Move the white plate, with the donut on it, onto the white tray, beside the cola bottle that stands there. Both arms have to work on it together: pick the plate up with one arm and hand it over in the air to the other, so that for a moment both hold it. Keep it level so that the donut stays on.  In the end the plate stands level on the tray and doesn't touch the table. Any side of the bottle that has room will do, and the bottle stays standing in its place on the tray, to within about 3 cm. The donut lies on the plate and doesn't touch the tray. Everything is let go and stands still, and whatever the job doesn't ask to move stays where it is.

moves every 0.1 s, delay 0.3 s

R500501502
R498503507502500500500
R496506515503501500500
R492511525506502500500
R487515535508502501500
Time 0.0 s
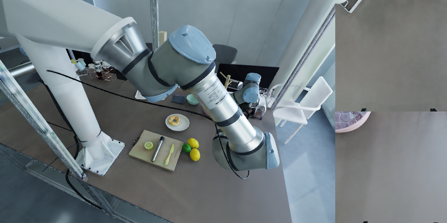C543 R628689436506600494598493481088 L229688580489599501594511466088

R481519544510503502500
R475523552512503503500
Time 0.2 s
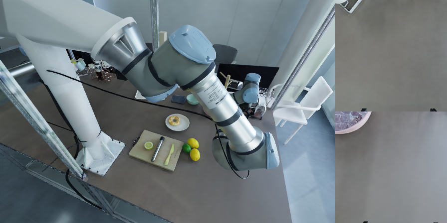C543 R628689437506600495598493480088 L229688580489599501594511466088

R468526557513504505500
R459529561515504507500
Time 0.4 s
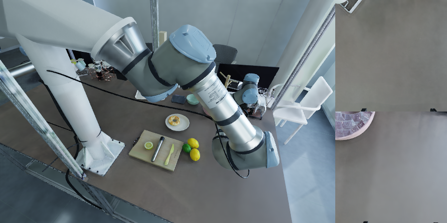C543 R626692443505600500598495478088 L229688580489599501594511466088

R451530562515504509500
R442531560515504512500
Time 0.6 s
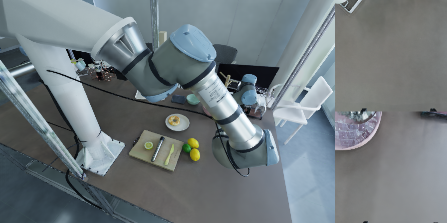C543 R623694448504600504597497477088 L229688580489599501594511466088

R433532556515504514500
R425532551514504517500
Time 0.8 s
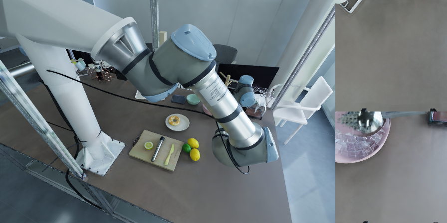C543 R618698455502599510597501475088 L229688580489599501594511466088

R419531543513504519500
R414530535511503521500
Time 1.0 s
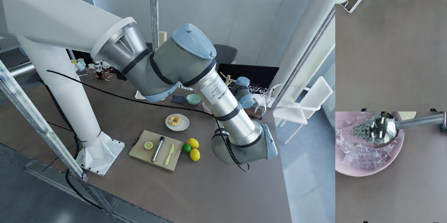C543 R611702463497599517596507474088 L229688580489599501594511466088

R410528525508502523500
R409526515506501524500
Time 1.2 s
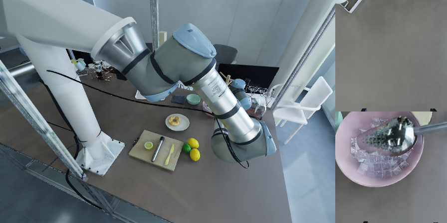C543 R602706469491597523595516473088 L229688580489599501594511466088

R409524505504500524500
R411522496501500524500
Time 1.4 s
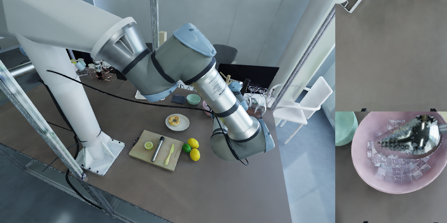C543 R592709473482595527593525472088 L229688580489599501594511466088

R416519488499499524500
R421517482498498523500
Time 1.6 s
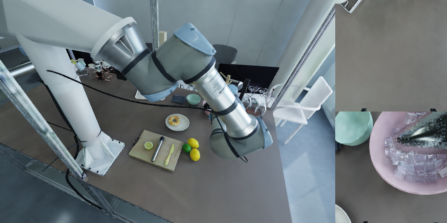C543 R581712475473592530590535473088 L229688580489599501594511466088

R429514477497498521500
R437512474496497519500
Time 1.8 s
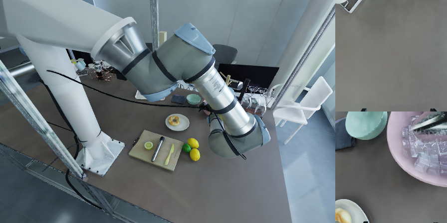C543 R571715475464588530586544473088 L229688580489599501594511466088

R445510474495497517500
R455508475495497514500
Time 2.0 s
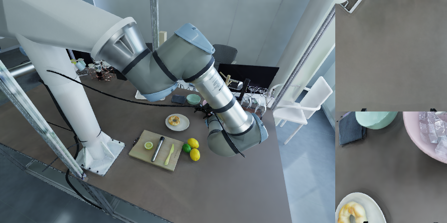C543 R559717472454584529580553473088 L229688580489599501594511466088

R464506479496498511500
R474504484497498508500
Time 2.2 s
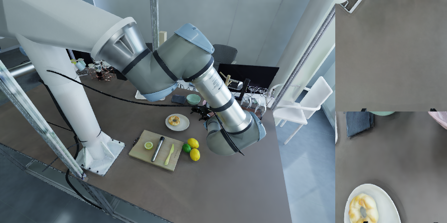C543 R554718469449581527577558473088 L229688580489599501594511466088

R484503489498499505500
R490502494499499503500
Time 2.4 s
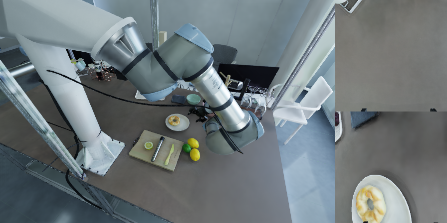C543 R548720466443578525574562473088 L229688580489599501594511466088

R495501497
R497500499
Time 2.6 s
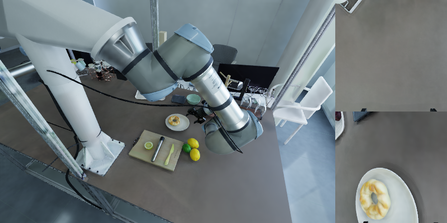C543 R546720464441577524572563472088 L229688580489599501594511466088

hold
hold
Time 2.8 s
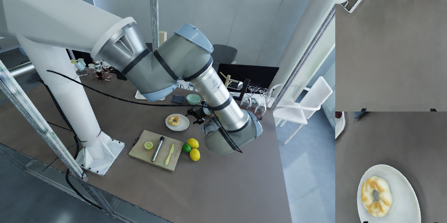C543 R545720464441577523572564472088 L229688580489599501594511466088

hold
hold
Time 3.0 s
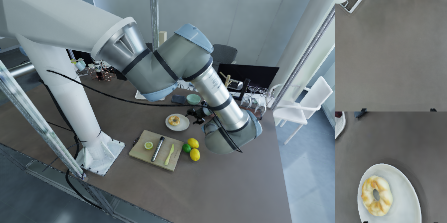C543 R545720464440577523572564472088 L229688580489599501594511466088

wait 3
L502500501
L507500503501500501500
L516501507502499502500
L528501511503498503500
L542501516505498503500
L556501519506497503500
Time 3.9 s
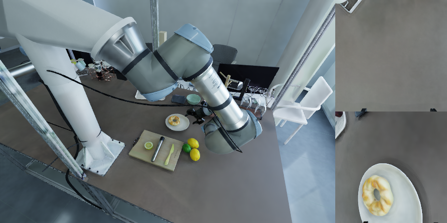C543 R545720464440577523572564473088 L230688581488599501594512467088

L570502521508497503500
L584503522510496503500
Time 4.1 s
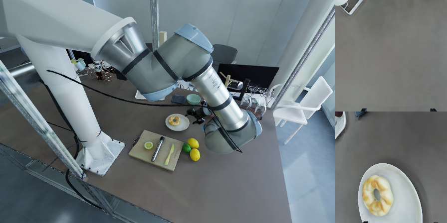C543 R545720464440577523572564473088 L233688582487599502594513468088

L598505521512495503500
L612506518513495501500
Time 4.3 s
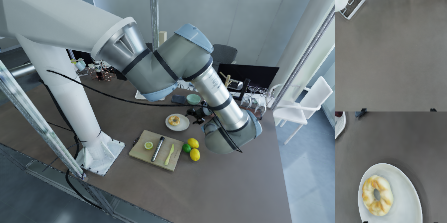C543 R545720464440577523572564473088 L239688584485599505594515469088

L625507513514494499500
L637508506515494496500
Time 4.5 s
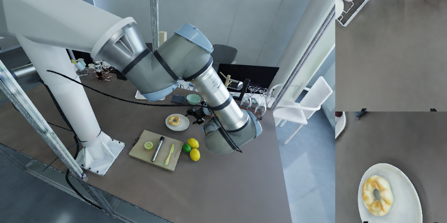C543 R545720464440577523572564473088 L249689587484598508594518472088

L608506502512495496500
L616506495512494494500
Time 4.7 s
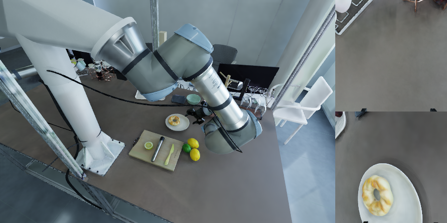C543 R545720464440577523572564473088 L263690589483598514595520475088

L626506486513494491500
L602505487510495493500
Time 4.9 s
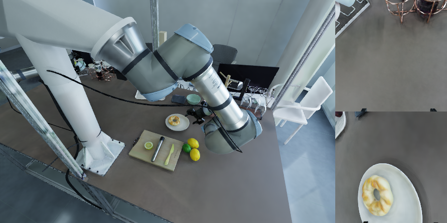C543 R545720464440577523572564473088 L282691590484597520596520479088

L617504478511494489500
L630504468511493486500
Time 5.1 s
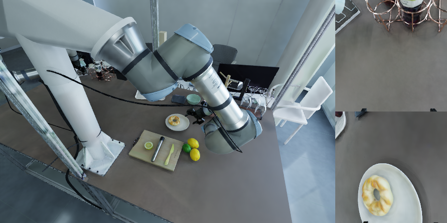C543 R545720464440577523572564473088 L295692589486596524597519483088

L605502472508494488500
L620501461508493485500
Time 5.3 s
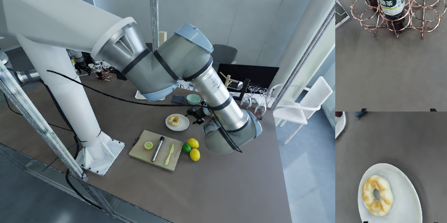C543 R545720464440577523572564473088 L309692587489595528598516486088

L630499449508492481500
L605498456506493484500
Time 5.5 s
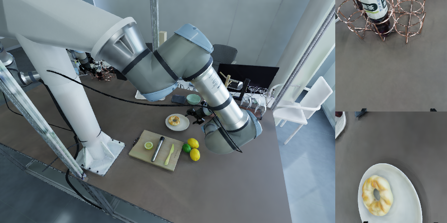C543 R545720464440577523572564473088 L320693585492595532599512489088

L618496444505492481500
L624492432504491478500
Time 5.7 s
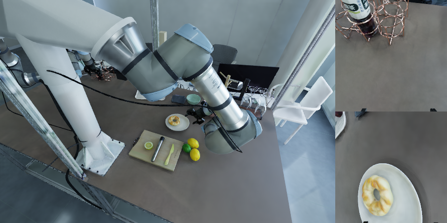C543 R545720464440577523572564473088 L333693580497594534599506492088

L600493443502493482500
L609489431501491478500
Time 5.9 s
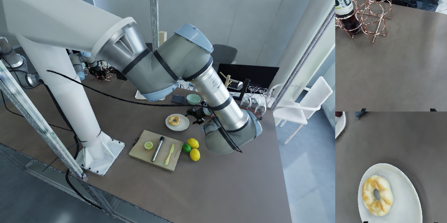C543 R545720464440577523572564473088 L347693574503593537600499495088

L612485421499490475500
L589486435499492480500
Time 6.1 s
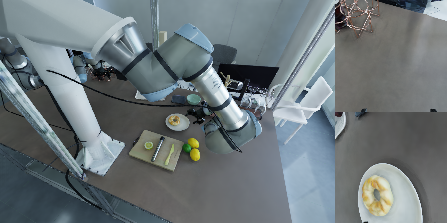C543 R545720464440577523572564473088 L365692565511592539599489499088

L594482424497491477500
L595478416495490476500
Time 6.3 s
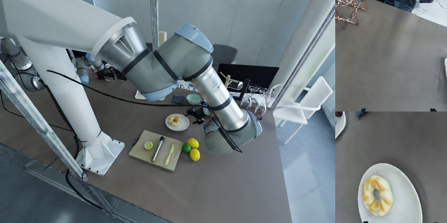C543 R545720464440577523572564473088 L374691559515591539598482502088

L575481432495492480500
L578477424493490478500
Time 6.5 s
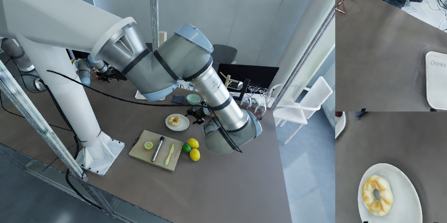C543 R545720464440577523572564473088 L388689548524589540595471507088

L576473420492490478500
L578469414490489476500
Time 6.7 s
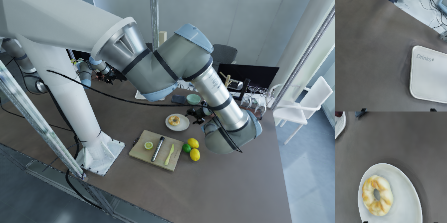C543 R545720464440577523572564473088 L396687541529587539593464510088

L575466412488489476500
L568466415488489477500
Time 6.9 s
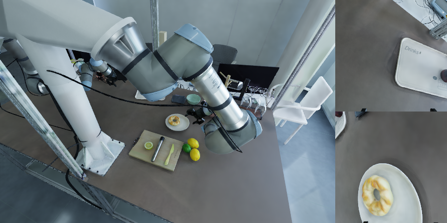C543 R545720464440577523572564473088 L405685533535586538589457515088

L558467423488490479500
L548470434489491482500
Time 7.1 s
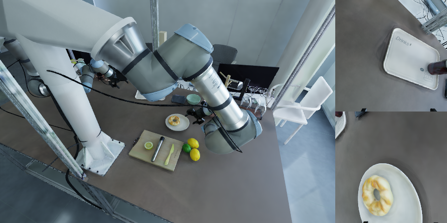C543 R545720464440577523572564473088 L415681522542583536583449521088

L537475447491493486500
L526481462493495490500
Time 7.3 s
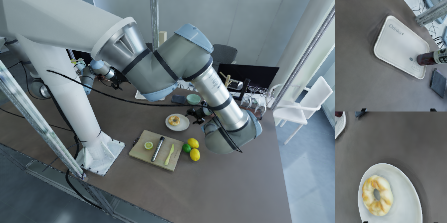C543 R545720464440577523572564473088 L423677512548581534577443527088

L517487475495497493500
L510492486497499496500
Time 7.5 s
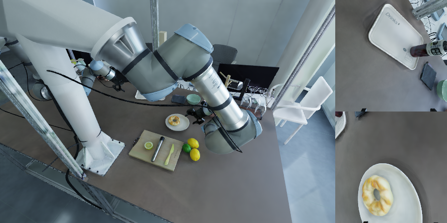C543 R545720464440577523572564473088 L428674505552579533572439533088

L505495492
L503497496
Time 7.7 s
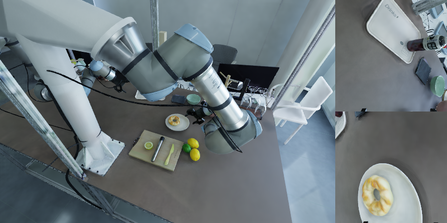C543 R545720464440577523572564473088 L431672500555577531568437536088

L502498497
L502498498
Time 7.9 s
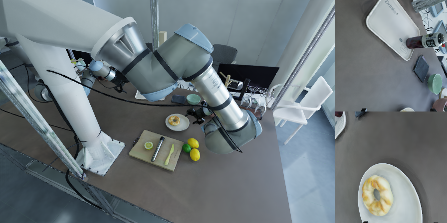C543 R545720464440577523572564473088 L432671499556577531568436537088

L501498498
hold
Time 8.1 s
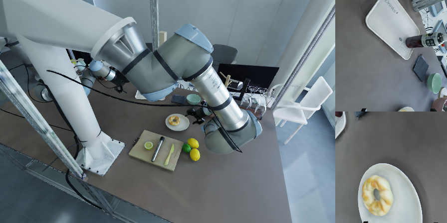C543 R545720464440577523572564473088 L432671499556577531568436537088

hold
hold
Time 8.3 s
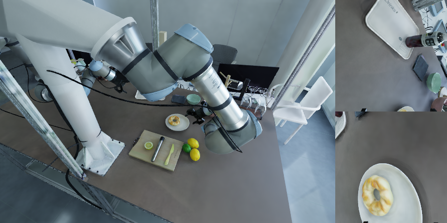C543 R545720464440577523572564473088 L432671499556577530568436537088

hold
hold
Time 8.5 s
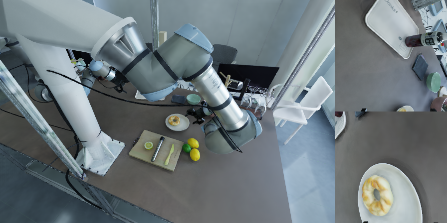C543 R545720464440577523572564473088 L432671498556577530567436537088

hold
R503502497500500500460 L500501501500499500460
R507504494500500500460 L500501501500499500460
R509508492500501500460 L500501501500500500460
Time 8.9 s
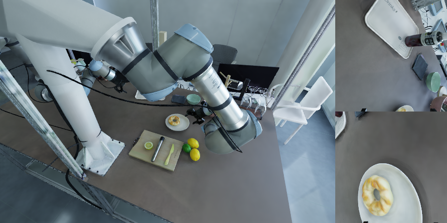C543 R545720464440577523572564473088 L432671498556577530567436537088

R510512490
R509512491499501500460 L500500500500500500460
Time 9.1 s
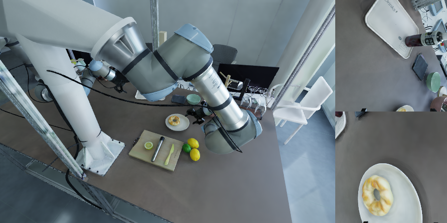C543 R545720463440577523572564473088 L432671498556577530567436537088

R507515493499500500460 L500500500500500500460
R504516494499500500473 L500500500500500500471
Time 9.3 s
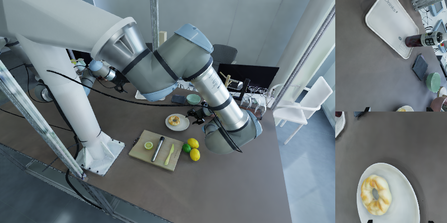C543 R546721462440577523572564473061 L432671498556577531567436537065

R503516496500500500473 L500500500500500500474
R501513497500500500480 L500500500500500500479
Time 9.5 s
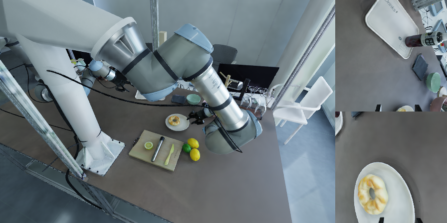C543 R547723461440577524571564472048 L432671498556577531567436537048

R500513498500500500493 L500500500500500500489
R499512499
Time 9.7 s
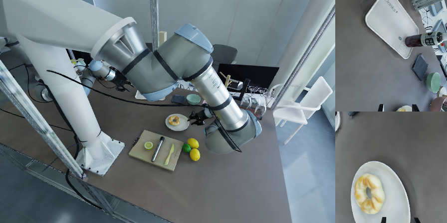C543 R548724461440577523572564472028 L432671498556577531567436537033

R498512500
R498512500
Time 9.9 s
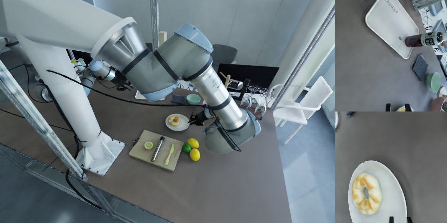C543 R548726460440577523571564472021 L432671498556577531567436537022

R498511500
R497510500
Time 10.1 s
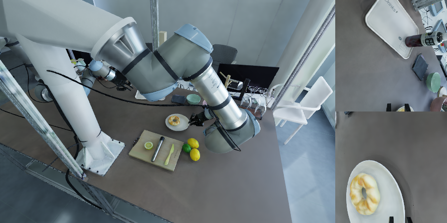C543 R548728460440577523571564472021 L432671498556577531567436537022

R496508501
R496507501
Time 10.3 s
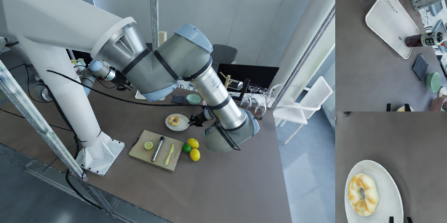C543 R548729460440577523571564472021 L432671498556577531567436537022

R496507501
R496506501
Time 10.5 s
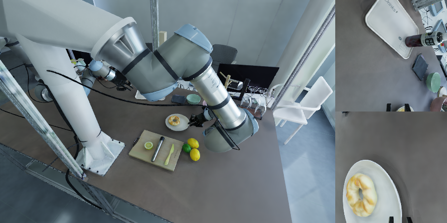C543 R548730461440577523572564472021 L432671498556577531567436537022

R497506501
R497505501
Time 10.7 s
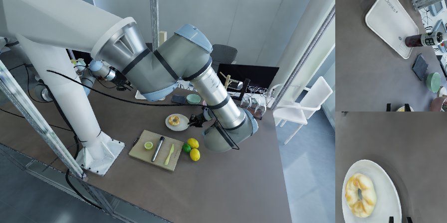C543 R547731461440577523571564472021 L432671498556577531567436537022

R497505500
R497505500
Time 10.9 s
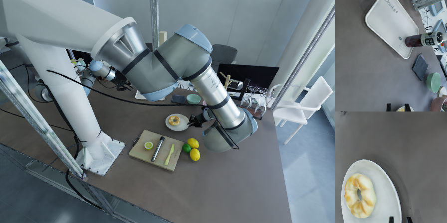C543 R547731461440577523572564472021 L432671498556577531567436537022

R497505500
R497504500
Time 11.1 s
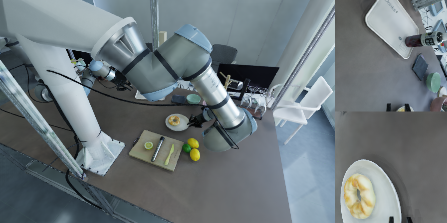C543 R547732461440577523572564472021 L432671498556577531567436537022

R497504501
R497504501
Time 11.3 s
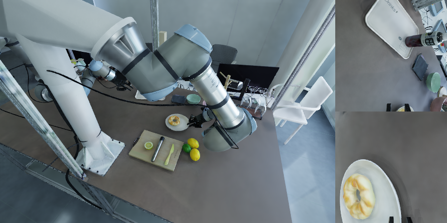C543 R546732461440577523572564472021 L432671498556577531567436537022

R497504501
R497504501
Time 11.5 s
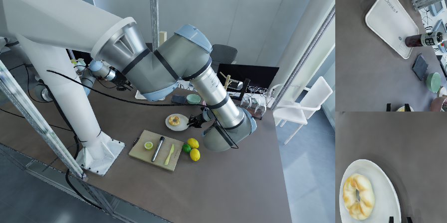C543 R546733461440577523572564472021 L432671498556577531567436537022

R497504501
R497504500
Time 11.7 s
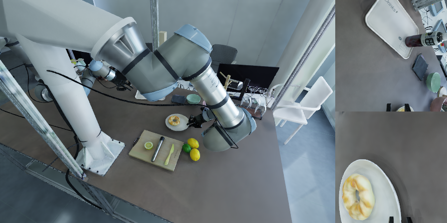C543 R546733461440577523572564472021 L432671498556577531567436537022

R497503500
R498502500
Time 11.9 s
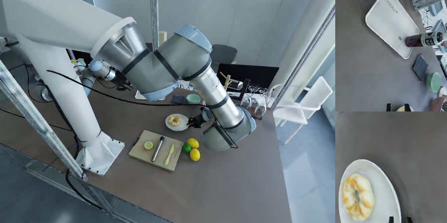C543 R546733461440577523572564472021 L432671498556577531567436537022

R499501500
R499501500
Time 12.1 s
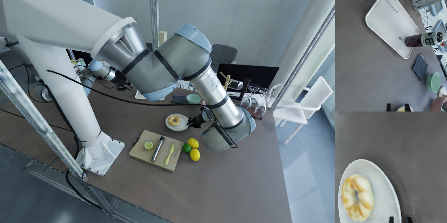C543 R545734462440577523572564472021 L432671498556577531567436537022

hold
R499501499500500500479
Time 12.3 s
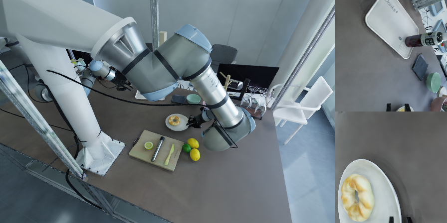C543 R545734462440577523572564472021 L432671498556577531567436537022

R499500499500500500479
R500500500500500500479
R500499500
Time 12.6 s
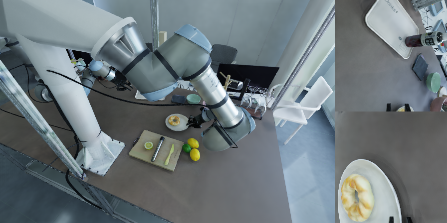C543 R545734462440577523572564472021 L432671498556577531567436537022

R499496500500500500490
R498492501500500500494
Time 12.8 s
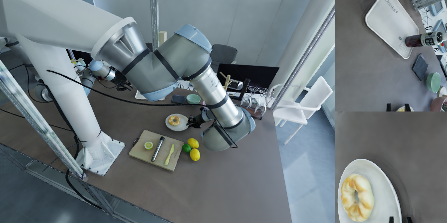C543 R545734461440577523572564472008 L432671498556577531567436537022

R492485505500500500494
R487479509500500500494
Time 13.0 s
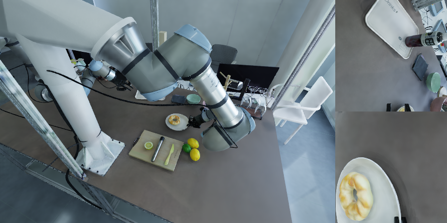C543 R545734461440577523572564472007 L432671498556577531567436537022

R475472516
R465468521
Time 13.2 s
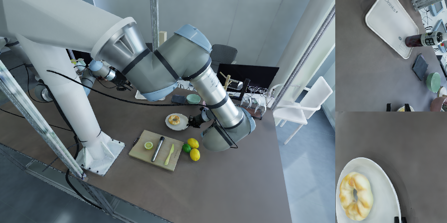C543 R544733462440577523571564472006 L432671498556577531567436537022

R454462527500502500494
R445458531500503500494
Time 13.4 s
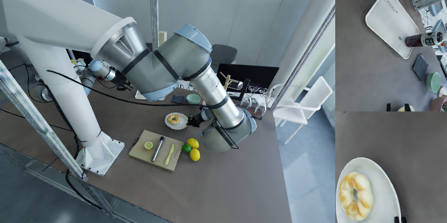C543 R542730463440577523571564472006 L432671498556577531567436537022

R438456533500505500494
R435454534500506500494
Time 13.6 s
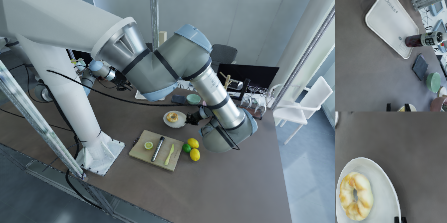C543 R538726466440577523571564472006 L432671498556577531567436537022

R433453534500506500494
R432452534500507500494
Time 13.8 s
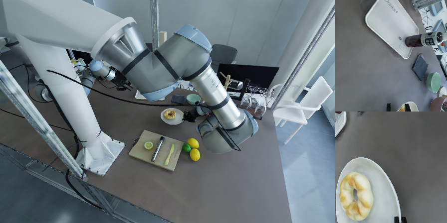C543 R531721470441577524571564471006 L432671498556577531567436537022

R432452534500507500494
R431451534500507500494
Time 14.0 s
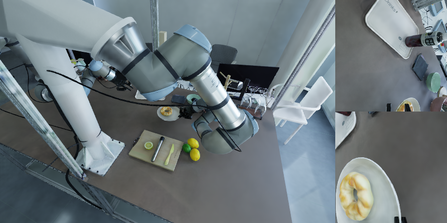C543 R523716474441577526570564469006 L432671498556577531567436537022

R431451534500507500494
R431451535500507500494
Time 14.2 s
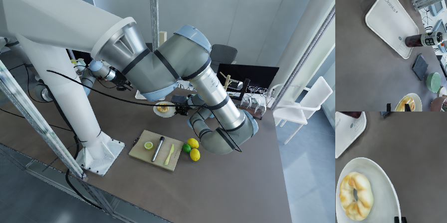C543 R515710478442577527569564467006 L432671498556577531567436537022

R431451535500507500494
R432451535500506500494
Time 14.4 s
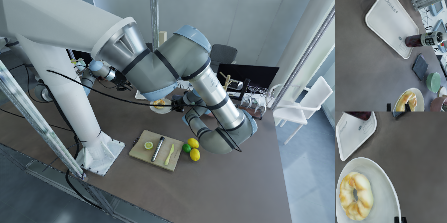C543 R504703483443577529568564464006 L432671498556577531567436537022

R436454534500505500494
R439457533500503500494
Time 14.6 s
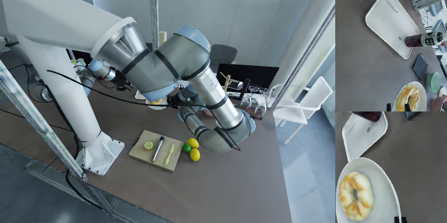C543 R498699486444577531567564463006 L432671498556577531567436537022

R448463529
R455468525
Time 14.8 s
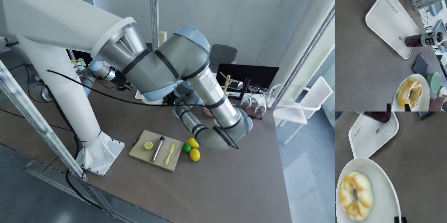C543 R490693490445577532566564461006 L432671498556577531567436537022

R466475519
R475481514
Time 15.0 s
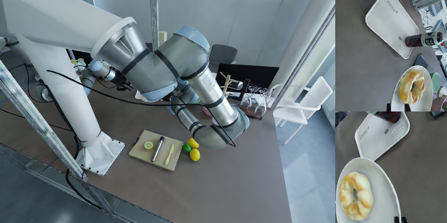C543 R482687495445577533566564460006 L432671498556577531567436537022

R484488509
R490492506
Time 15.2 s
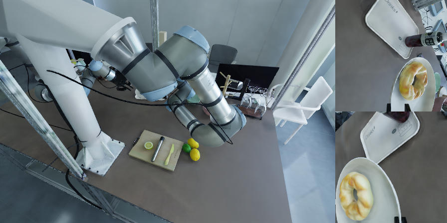C543 R477684498445577533566564460006 L432671498556577531567436537022

R495496503
R497498502
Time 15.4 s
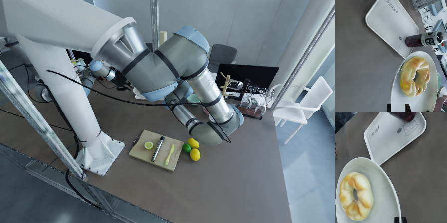C543 R475682499445577533566564460006 L432671498556577530567436537022

R499499501
hold
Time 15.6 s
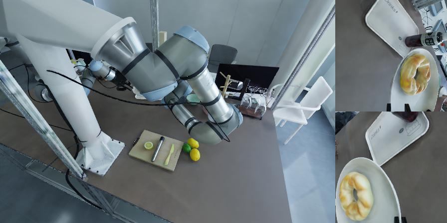C543 R474682499445577533566564460007 L432671498556577530567436537022

hold
hold
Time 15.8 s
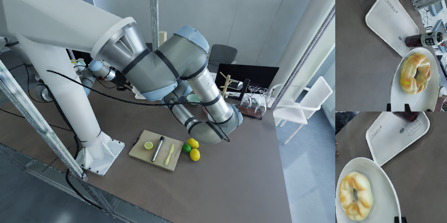C543 R474681499445577533566564460007 L432671498556577530567436537022

R500496500
R500493499
R499487498
R499482497
R496480496
R494479495
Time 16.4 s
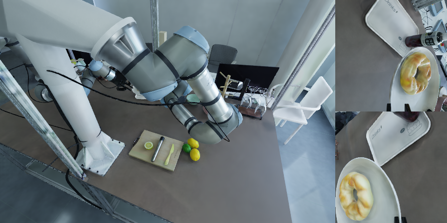C543 R474680499445577533566564460007 L432671498556577530567436537022

R493481494
R493483494
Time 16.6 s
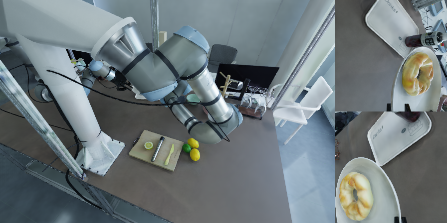C543 R473678499445577533566564460007 L432671498556577530567436537022

R494487495
R495490496
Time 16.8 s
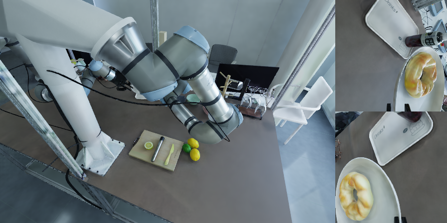C543 R472676498445577533566564460007 L432671498556577530567436537022

R497494497
R499496498
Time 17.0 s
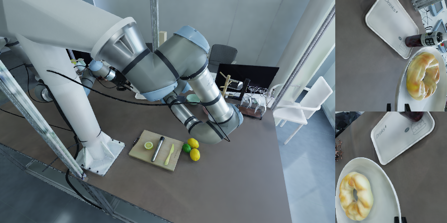C543 R471674498445577533566564460007 L432671498556577530567436537022

R500498499
hold
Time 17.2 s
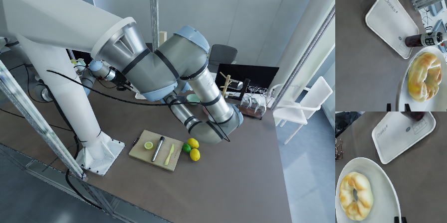C543 R470672497445577533566564460007 L432671498556577530567436537022

hold
hold
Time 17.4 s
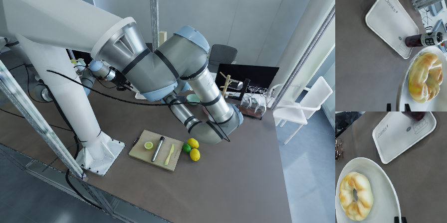C543 R470672497445577533566564460007 L432671498556577530567436537022

L500500500500500500478
L500500501500500500478
L500499501500500500478
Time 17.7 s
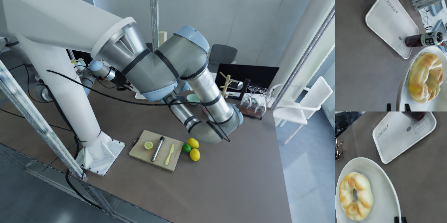C543 R470672497445577533566564460007 L432671498556577530567436537022

hold
L500499500500500500486
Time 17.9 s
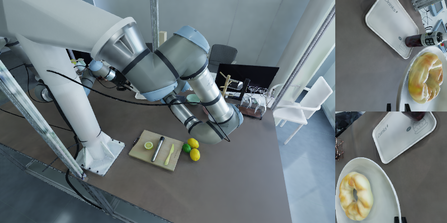C543 R470672497445577533566564460007 L432671498556577530567436537022

L500499501500500500493
L500499501501500500493
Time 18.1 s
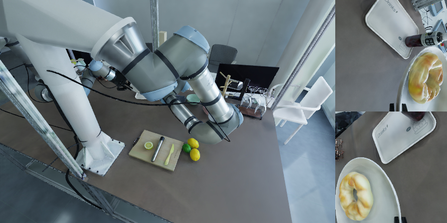C543 R470672497445577533566564460006 L432671498556577530567436537007

L500499501501500500493
R500500499500500500540
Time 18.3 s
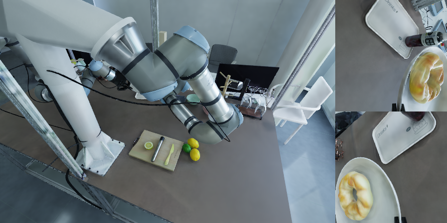C543 R471672497445577533566564460006 L432671498556577530567436537007

R501499499500501500540
R504494497500501500540
R508490495500501500540
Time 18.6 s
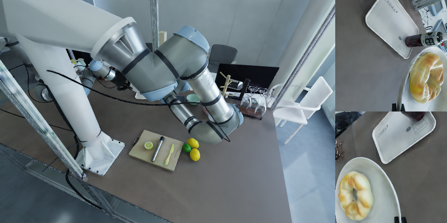C543 R470672497445577533566564460006 L432670499556577531567436537007

R513482492500500500540
R517476489500500500540
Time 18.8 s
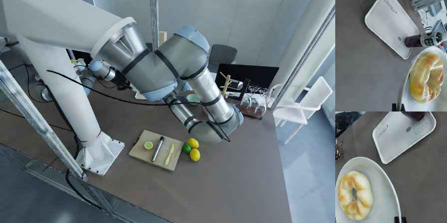C543 R471672497445577533566564460015 L432670499556577531567436537007

R519474488500500500540
R519474489500500500540
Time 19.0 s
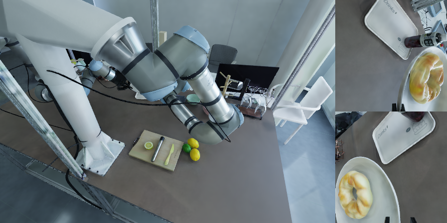C543 R472670496445577533565564460046 L432670499556577531567436537007

R514481491500500500536
R509488494500500500523
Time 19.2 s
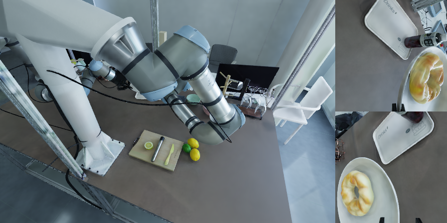C543 R474666495445577533566564460059 L432670499556577531567436537007

R505493497500500500508
R502497498
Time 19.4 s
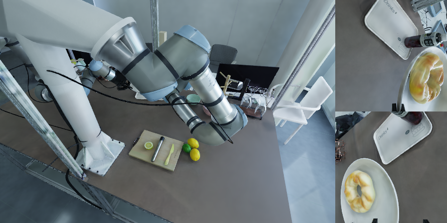C543 R476664493445577533565564460083 L432670499556577531567436537007

hold
hold
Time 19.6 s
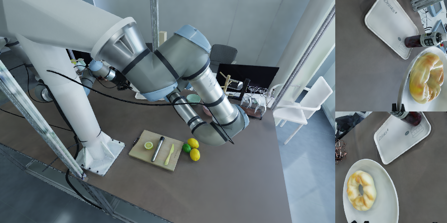C543 R477663493445577533565564460087 L432670499556577531567436537007

hold
hold
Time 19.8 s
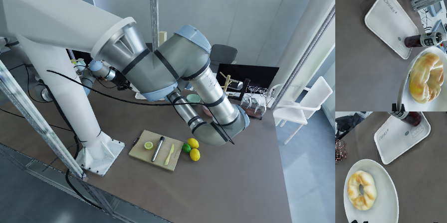C543 R477662493445577533565564460088 L432670499556577531567436537007

hold
L502504503
L506515513500498500493
L512533529500496500493
L517552549501493499493
L519570568502490499493
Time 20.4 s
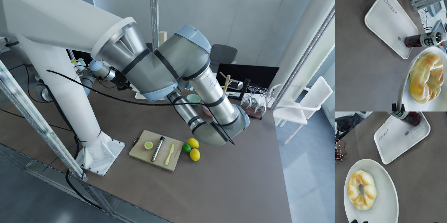C543 R477662493445577533565564460088 L432671499556577531567436537007

L516585586502488498493
L511569572502490499493
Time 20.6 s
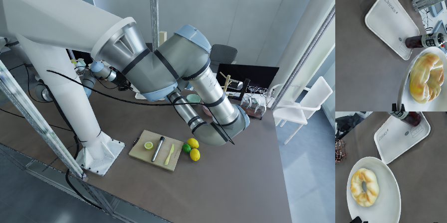C543 R477662493445577533565564460088 L434675502556577532567436538007

L504575582502490499493
L495579591503489498493
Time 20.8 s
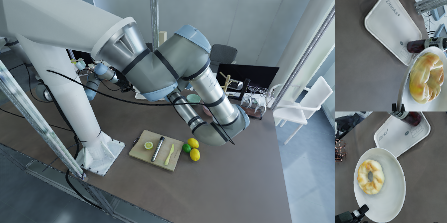C543 R477662493445577533566564460088 L437684511555576535565435540007

L485584601503488498493
L485566582502490498493
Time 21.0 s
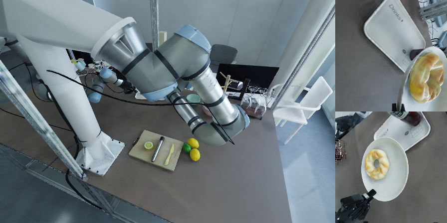C543 R477662493445577533566564460088 L438696522553575538562434543007

L478564583502490498493
L474557578502491498493
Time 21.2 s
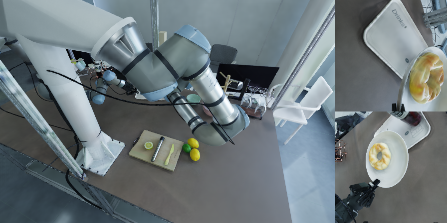C543 R477662493445577533566564460088 L437706534552575542559433545007

L472551572502492498493
L475540559502493499493
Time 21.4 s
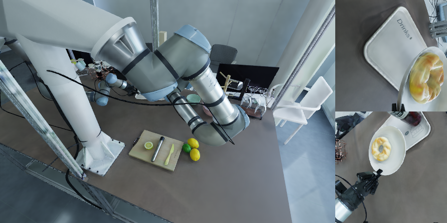C543 R477662493445577533566564460088 L435712541551574544558433547007

L482526541502495499493
L489515525501497500493
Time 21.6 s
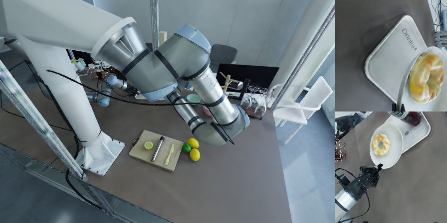C543 R477662493445577533566564460088 L431721552550573547555432549007

L494507514
L497502508
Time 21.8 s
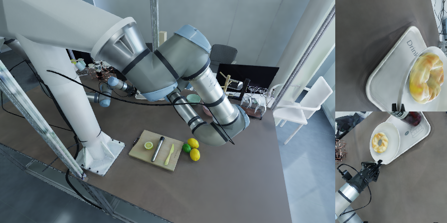C543 R477662493445577533566564460088 L429724557549573548554432549007

L499500505
L500499503
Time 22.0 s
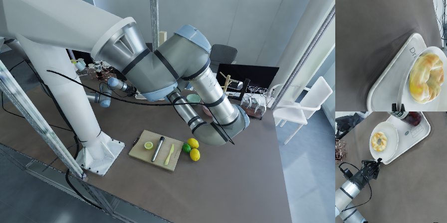C543 R477662493445577533566564460088 L428726559549573549553431550007

L500499502
hold
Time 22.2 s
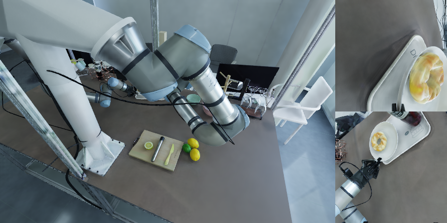C543 R477662493445577533566564460088 L427726560548573549553431550007

hold
hold
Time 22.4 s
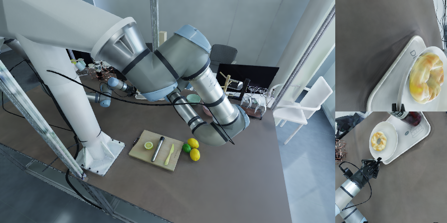C543 R477662493445577533566564460088 L427726560548573549553431550007

hold
hold
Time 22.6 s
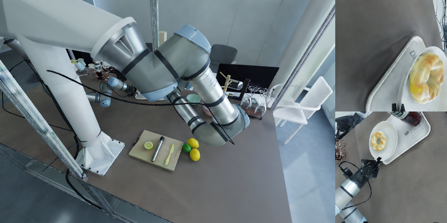C543 R477662493445577533566564460088 L427726560548573549553431550007

L502501501
L505501502
L508502503
L510504504
L510504504
L508504504
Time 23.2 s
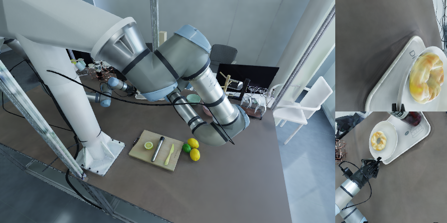C543 R477662493445577533565564460088 L428726560548573549553431550007

L507505503
L506506503
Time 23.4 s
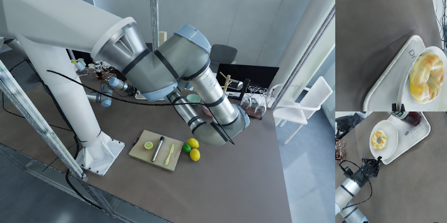C543 R477662493445577533565564460088 L430727561548573549553431550007

L506506503
L505506503
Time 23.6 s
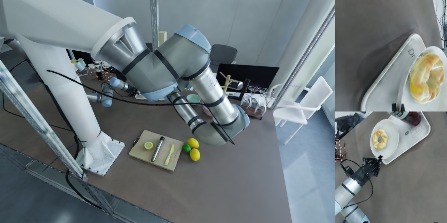C543 R477662493445577533565564460088 L430727561548573549553431550007

L505506502
L504506502
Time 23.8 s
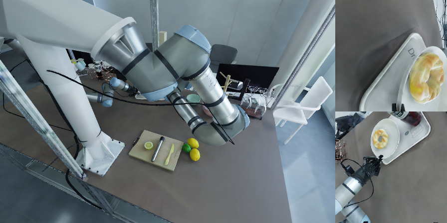C543 R477662493445577533565564460088 L431728562548573549553431550007

L503506501
L502506501
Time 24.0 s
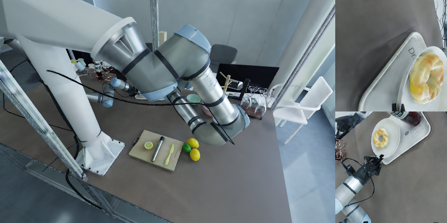C543 R477662493445577533565564460088 L432729562548573549553431550007

L502506500
L501506500
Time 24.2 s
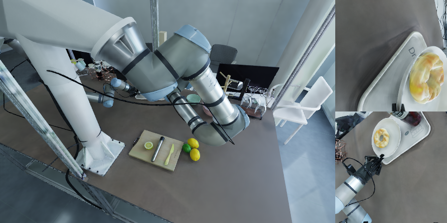C543 R477662493445577533565564460088 L432729562548573549553431550007

L501505500
L501505499
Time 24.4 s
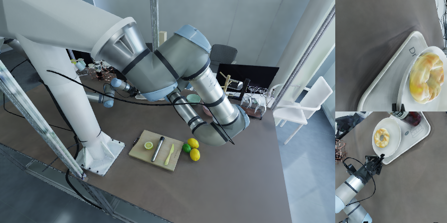C543 R477662493445577533565564460088 L432730563548573549553431550007

L501505499
L502505498
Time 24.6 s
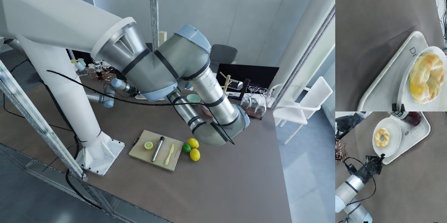C543 R477662493445577533565564460088 L432730563548573549553431550007

L502506498
L501506498
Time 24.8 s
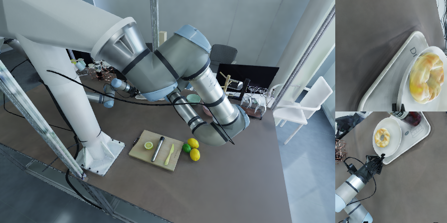C543 R477662493445577533565564460088 L432731563548573549553431550007

L501506498
L501506498
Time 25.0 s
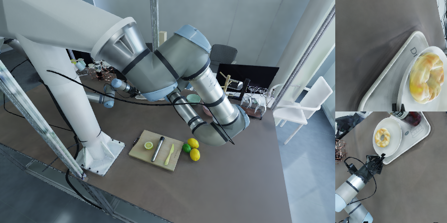C543 R477662493445577533565564460088 L432731563548573549553431550007

L501505498
L501505498
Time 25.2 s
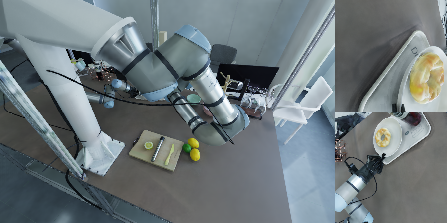C543 R477662493445577533565564460088 L433732563548573549553431550007

L501504498
L500503498
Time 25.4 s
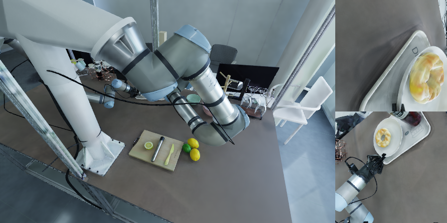C543 R477662493445577533565564460088 L433732563548573549553431550007

L500502498
L500502498
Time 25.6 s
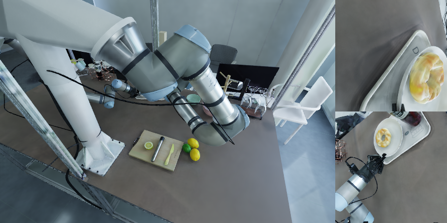C543 R477662493445577533565564460088 L433733563548573549553431550007

L500501498
L500501498
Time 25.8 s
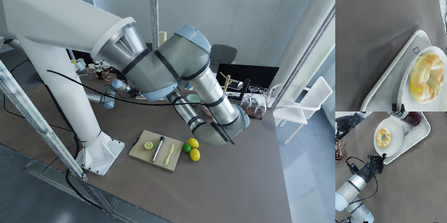C543 R477662493445577533565564460088 L433733563548573549553431550007

hold
hold
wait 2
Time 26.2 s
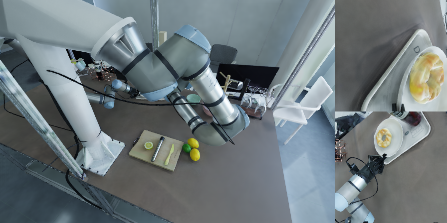C543 R477662493445577533565564460088 L433733563548573549553431550007

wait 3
L500500501500500500514
L500499501500500500508
L498496499500500500508
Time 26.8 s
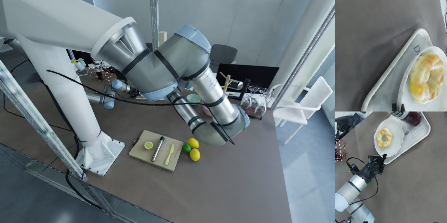C543 R477662493445577533565564460088 L433733562548573549553431550007

L496493497500500500508
L491485492500500500506
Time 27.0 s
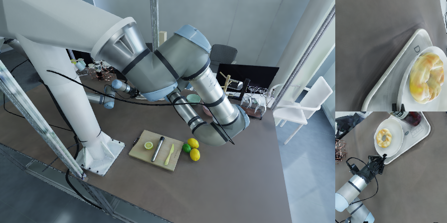C543 R477662493445577533565564460088 L433733562548573549553431550007

L487479487
L482472482
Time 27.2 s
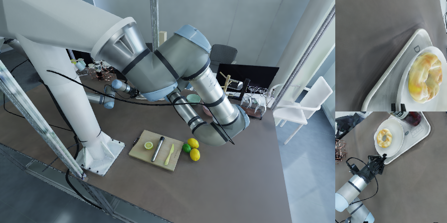C543 R477662493445577533565564460088 L433732562548573549553431550019

L478466477
L478467477
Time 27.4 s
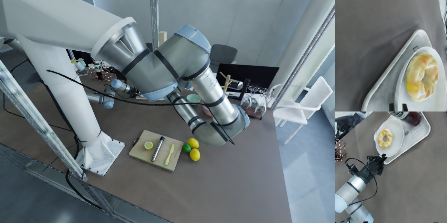C543 R477662493445577533565564460088 L432731561548573549553431550015

L478468478
L483475482
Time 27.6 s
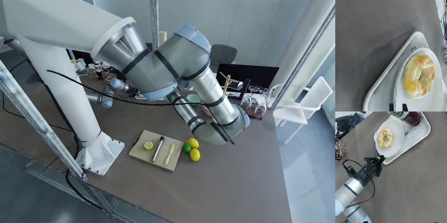C543 R477662493445577533565564460088 L429726559548573549553431550016

L487481486
L491488490
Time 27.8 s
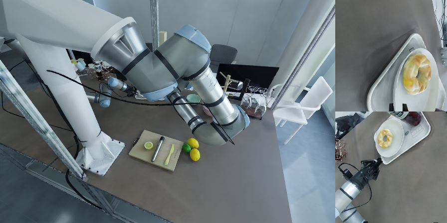C543 R477662493445577533565564460088 L426722556548573549553431550016

L495493494
L497497496
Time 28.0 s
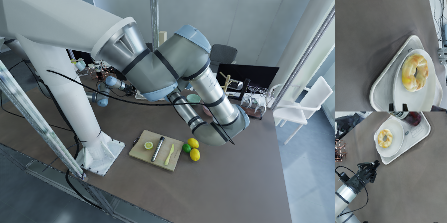C543 R477662493445577533565564460088 L425720554548573549553431550016

L499499498
hold
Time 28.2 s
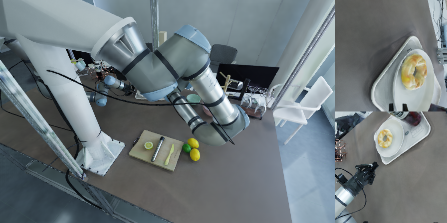C543 R477662493445577533565564460088 L424718553548573549553431550016

hold
hold
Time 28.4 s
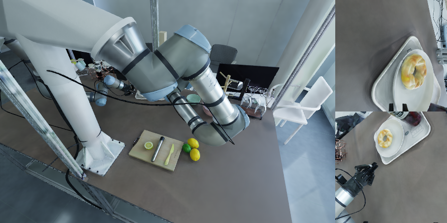C543 R477662493445577533565564460088 L423718553548573549553431550016

hold
hold
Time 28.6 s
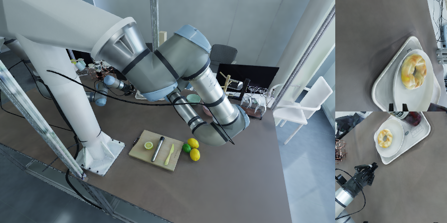C543 R477662493445577533565564460088 L423718553548573549553431550016

hold
hold
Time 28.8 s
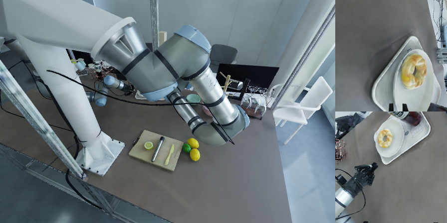C543 R477662493445577533565564460088 L423718553548573549553431550016

hold
hold
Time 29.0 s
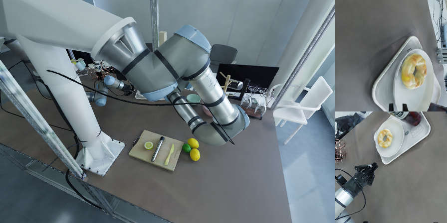C543 R477662493445577533565564460088 L423718553548573549553431550016

hold
hold
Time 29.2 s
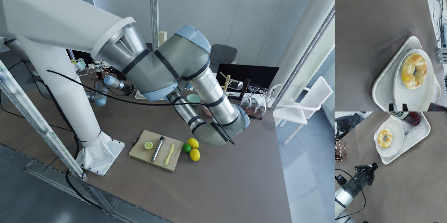C543 R477662493445577533565564460088 L423718553548573549553431550016

hold
hold
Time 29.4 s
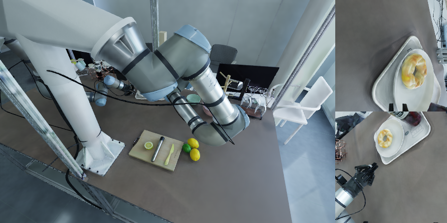C543 R477662493445577533565564460088 L423718553548573549553431550016

done
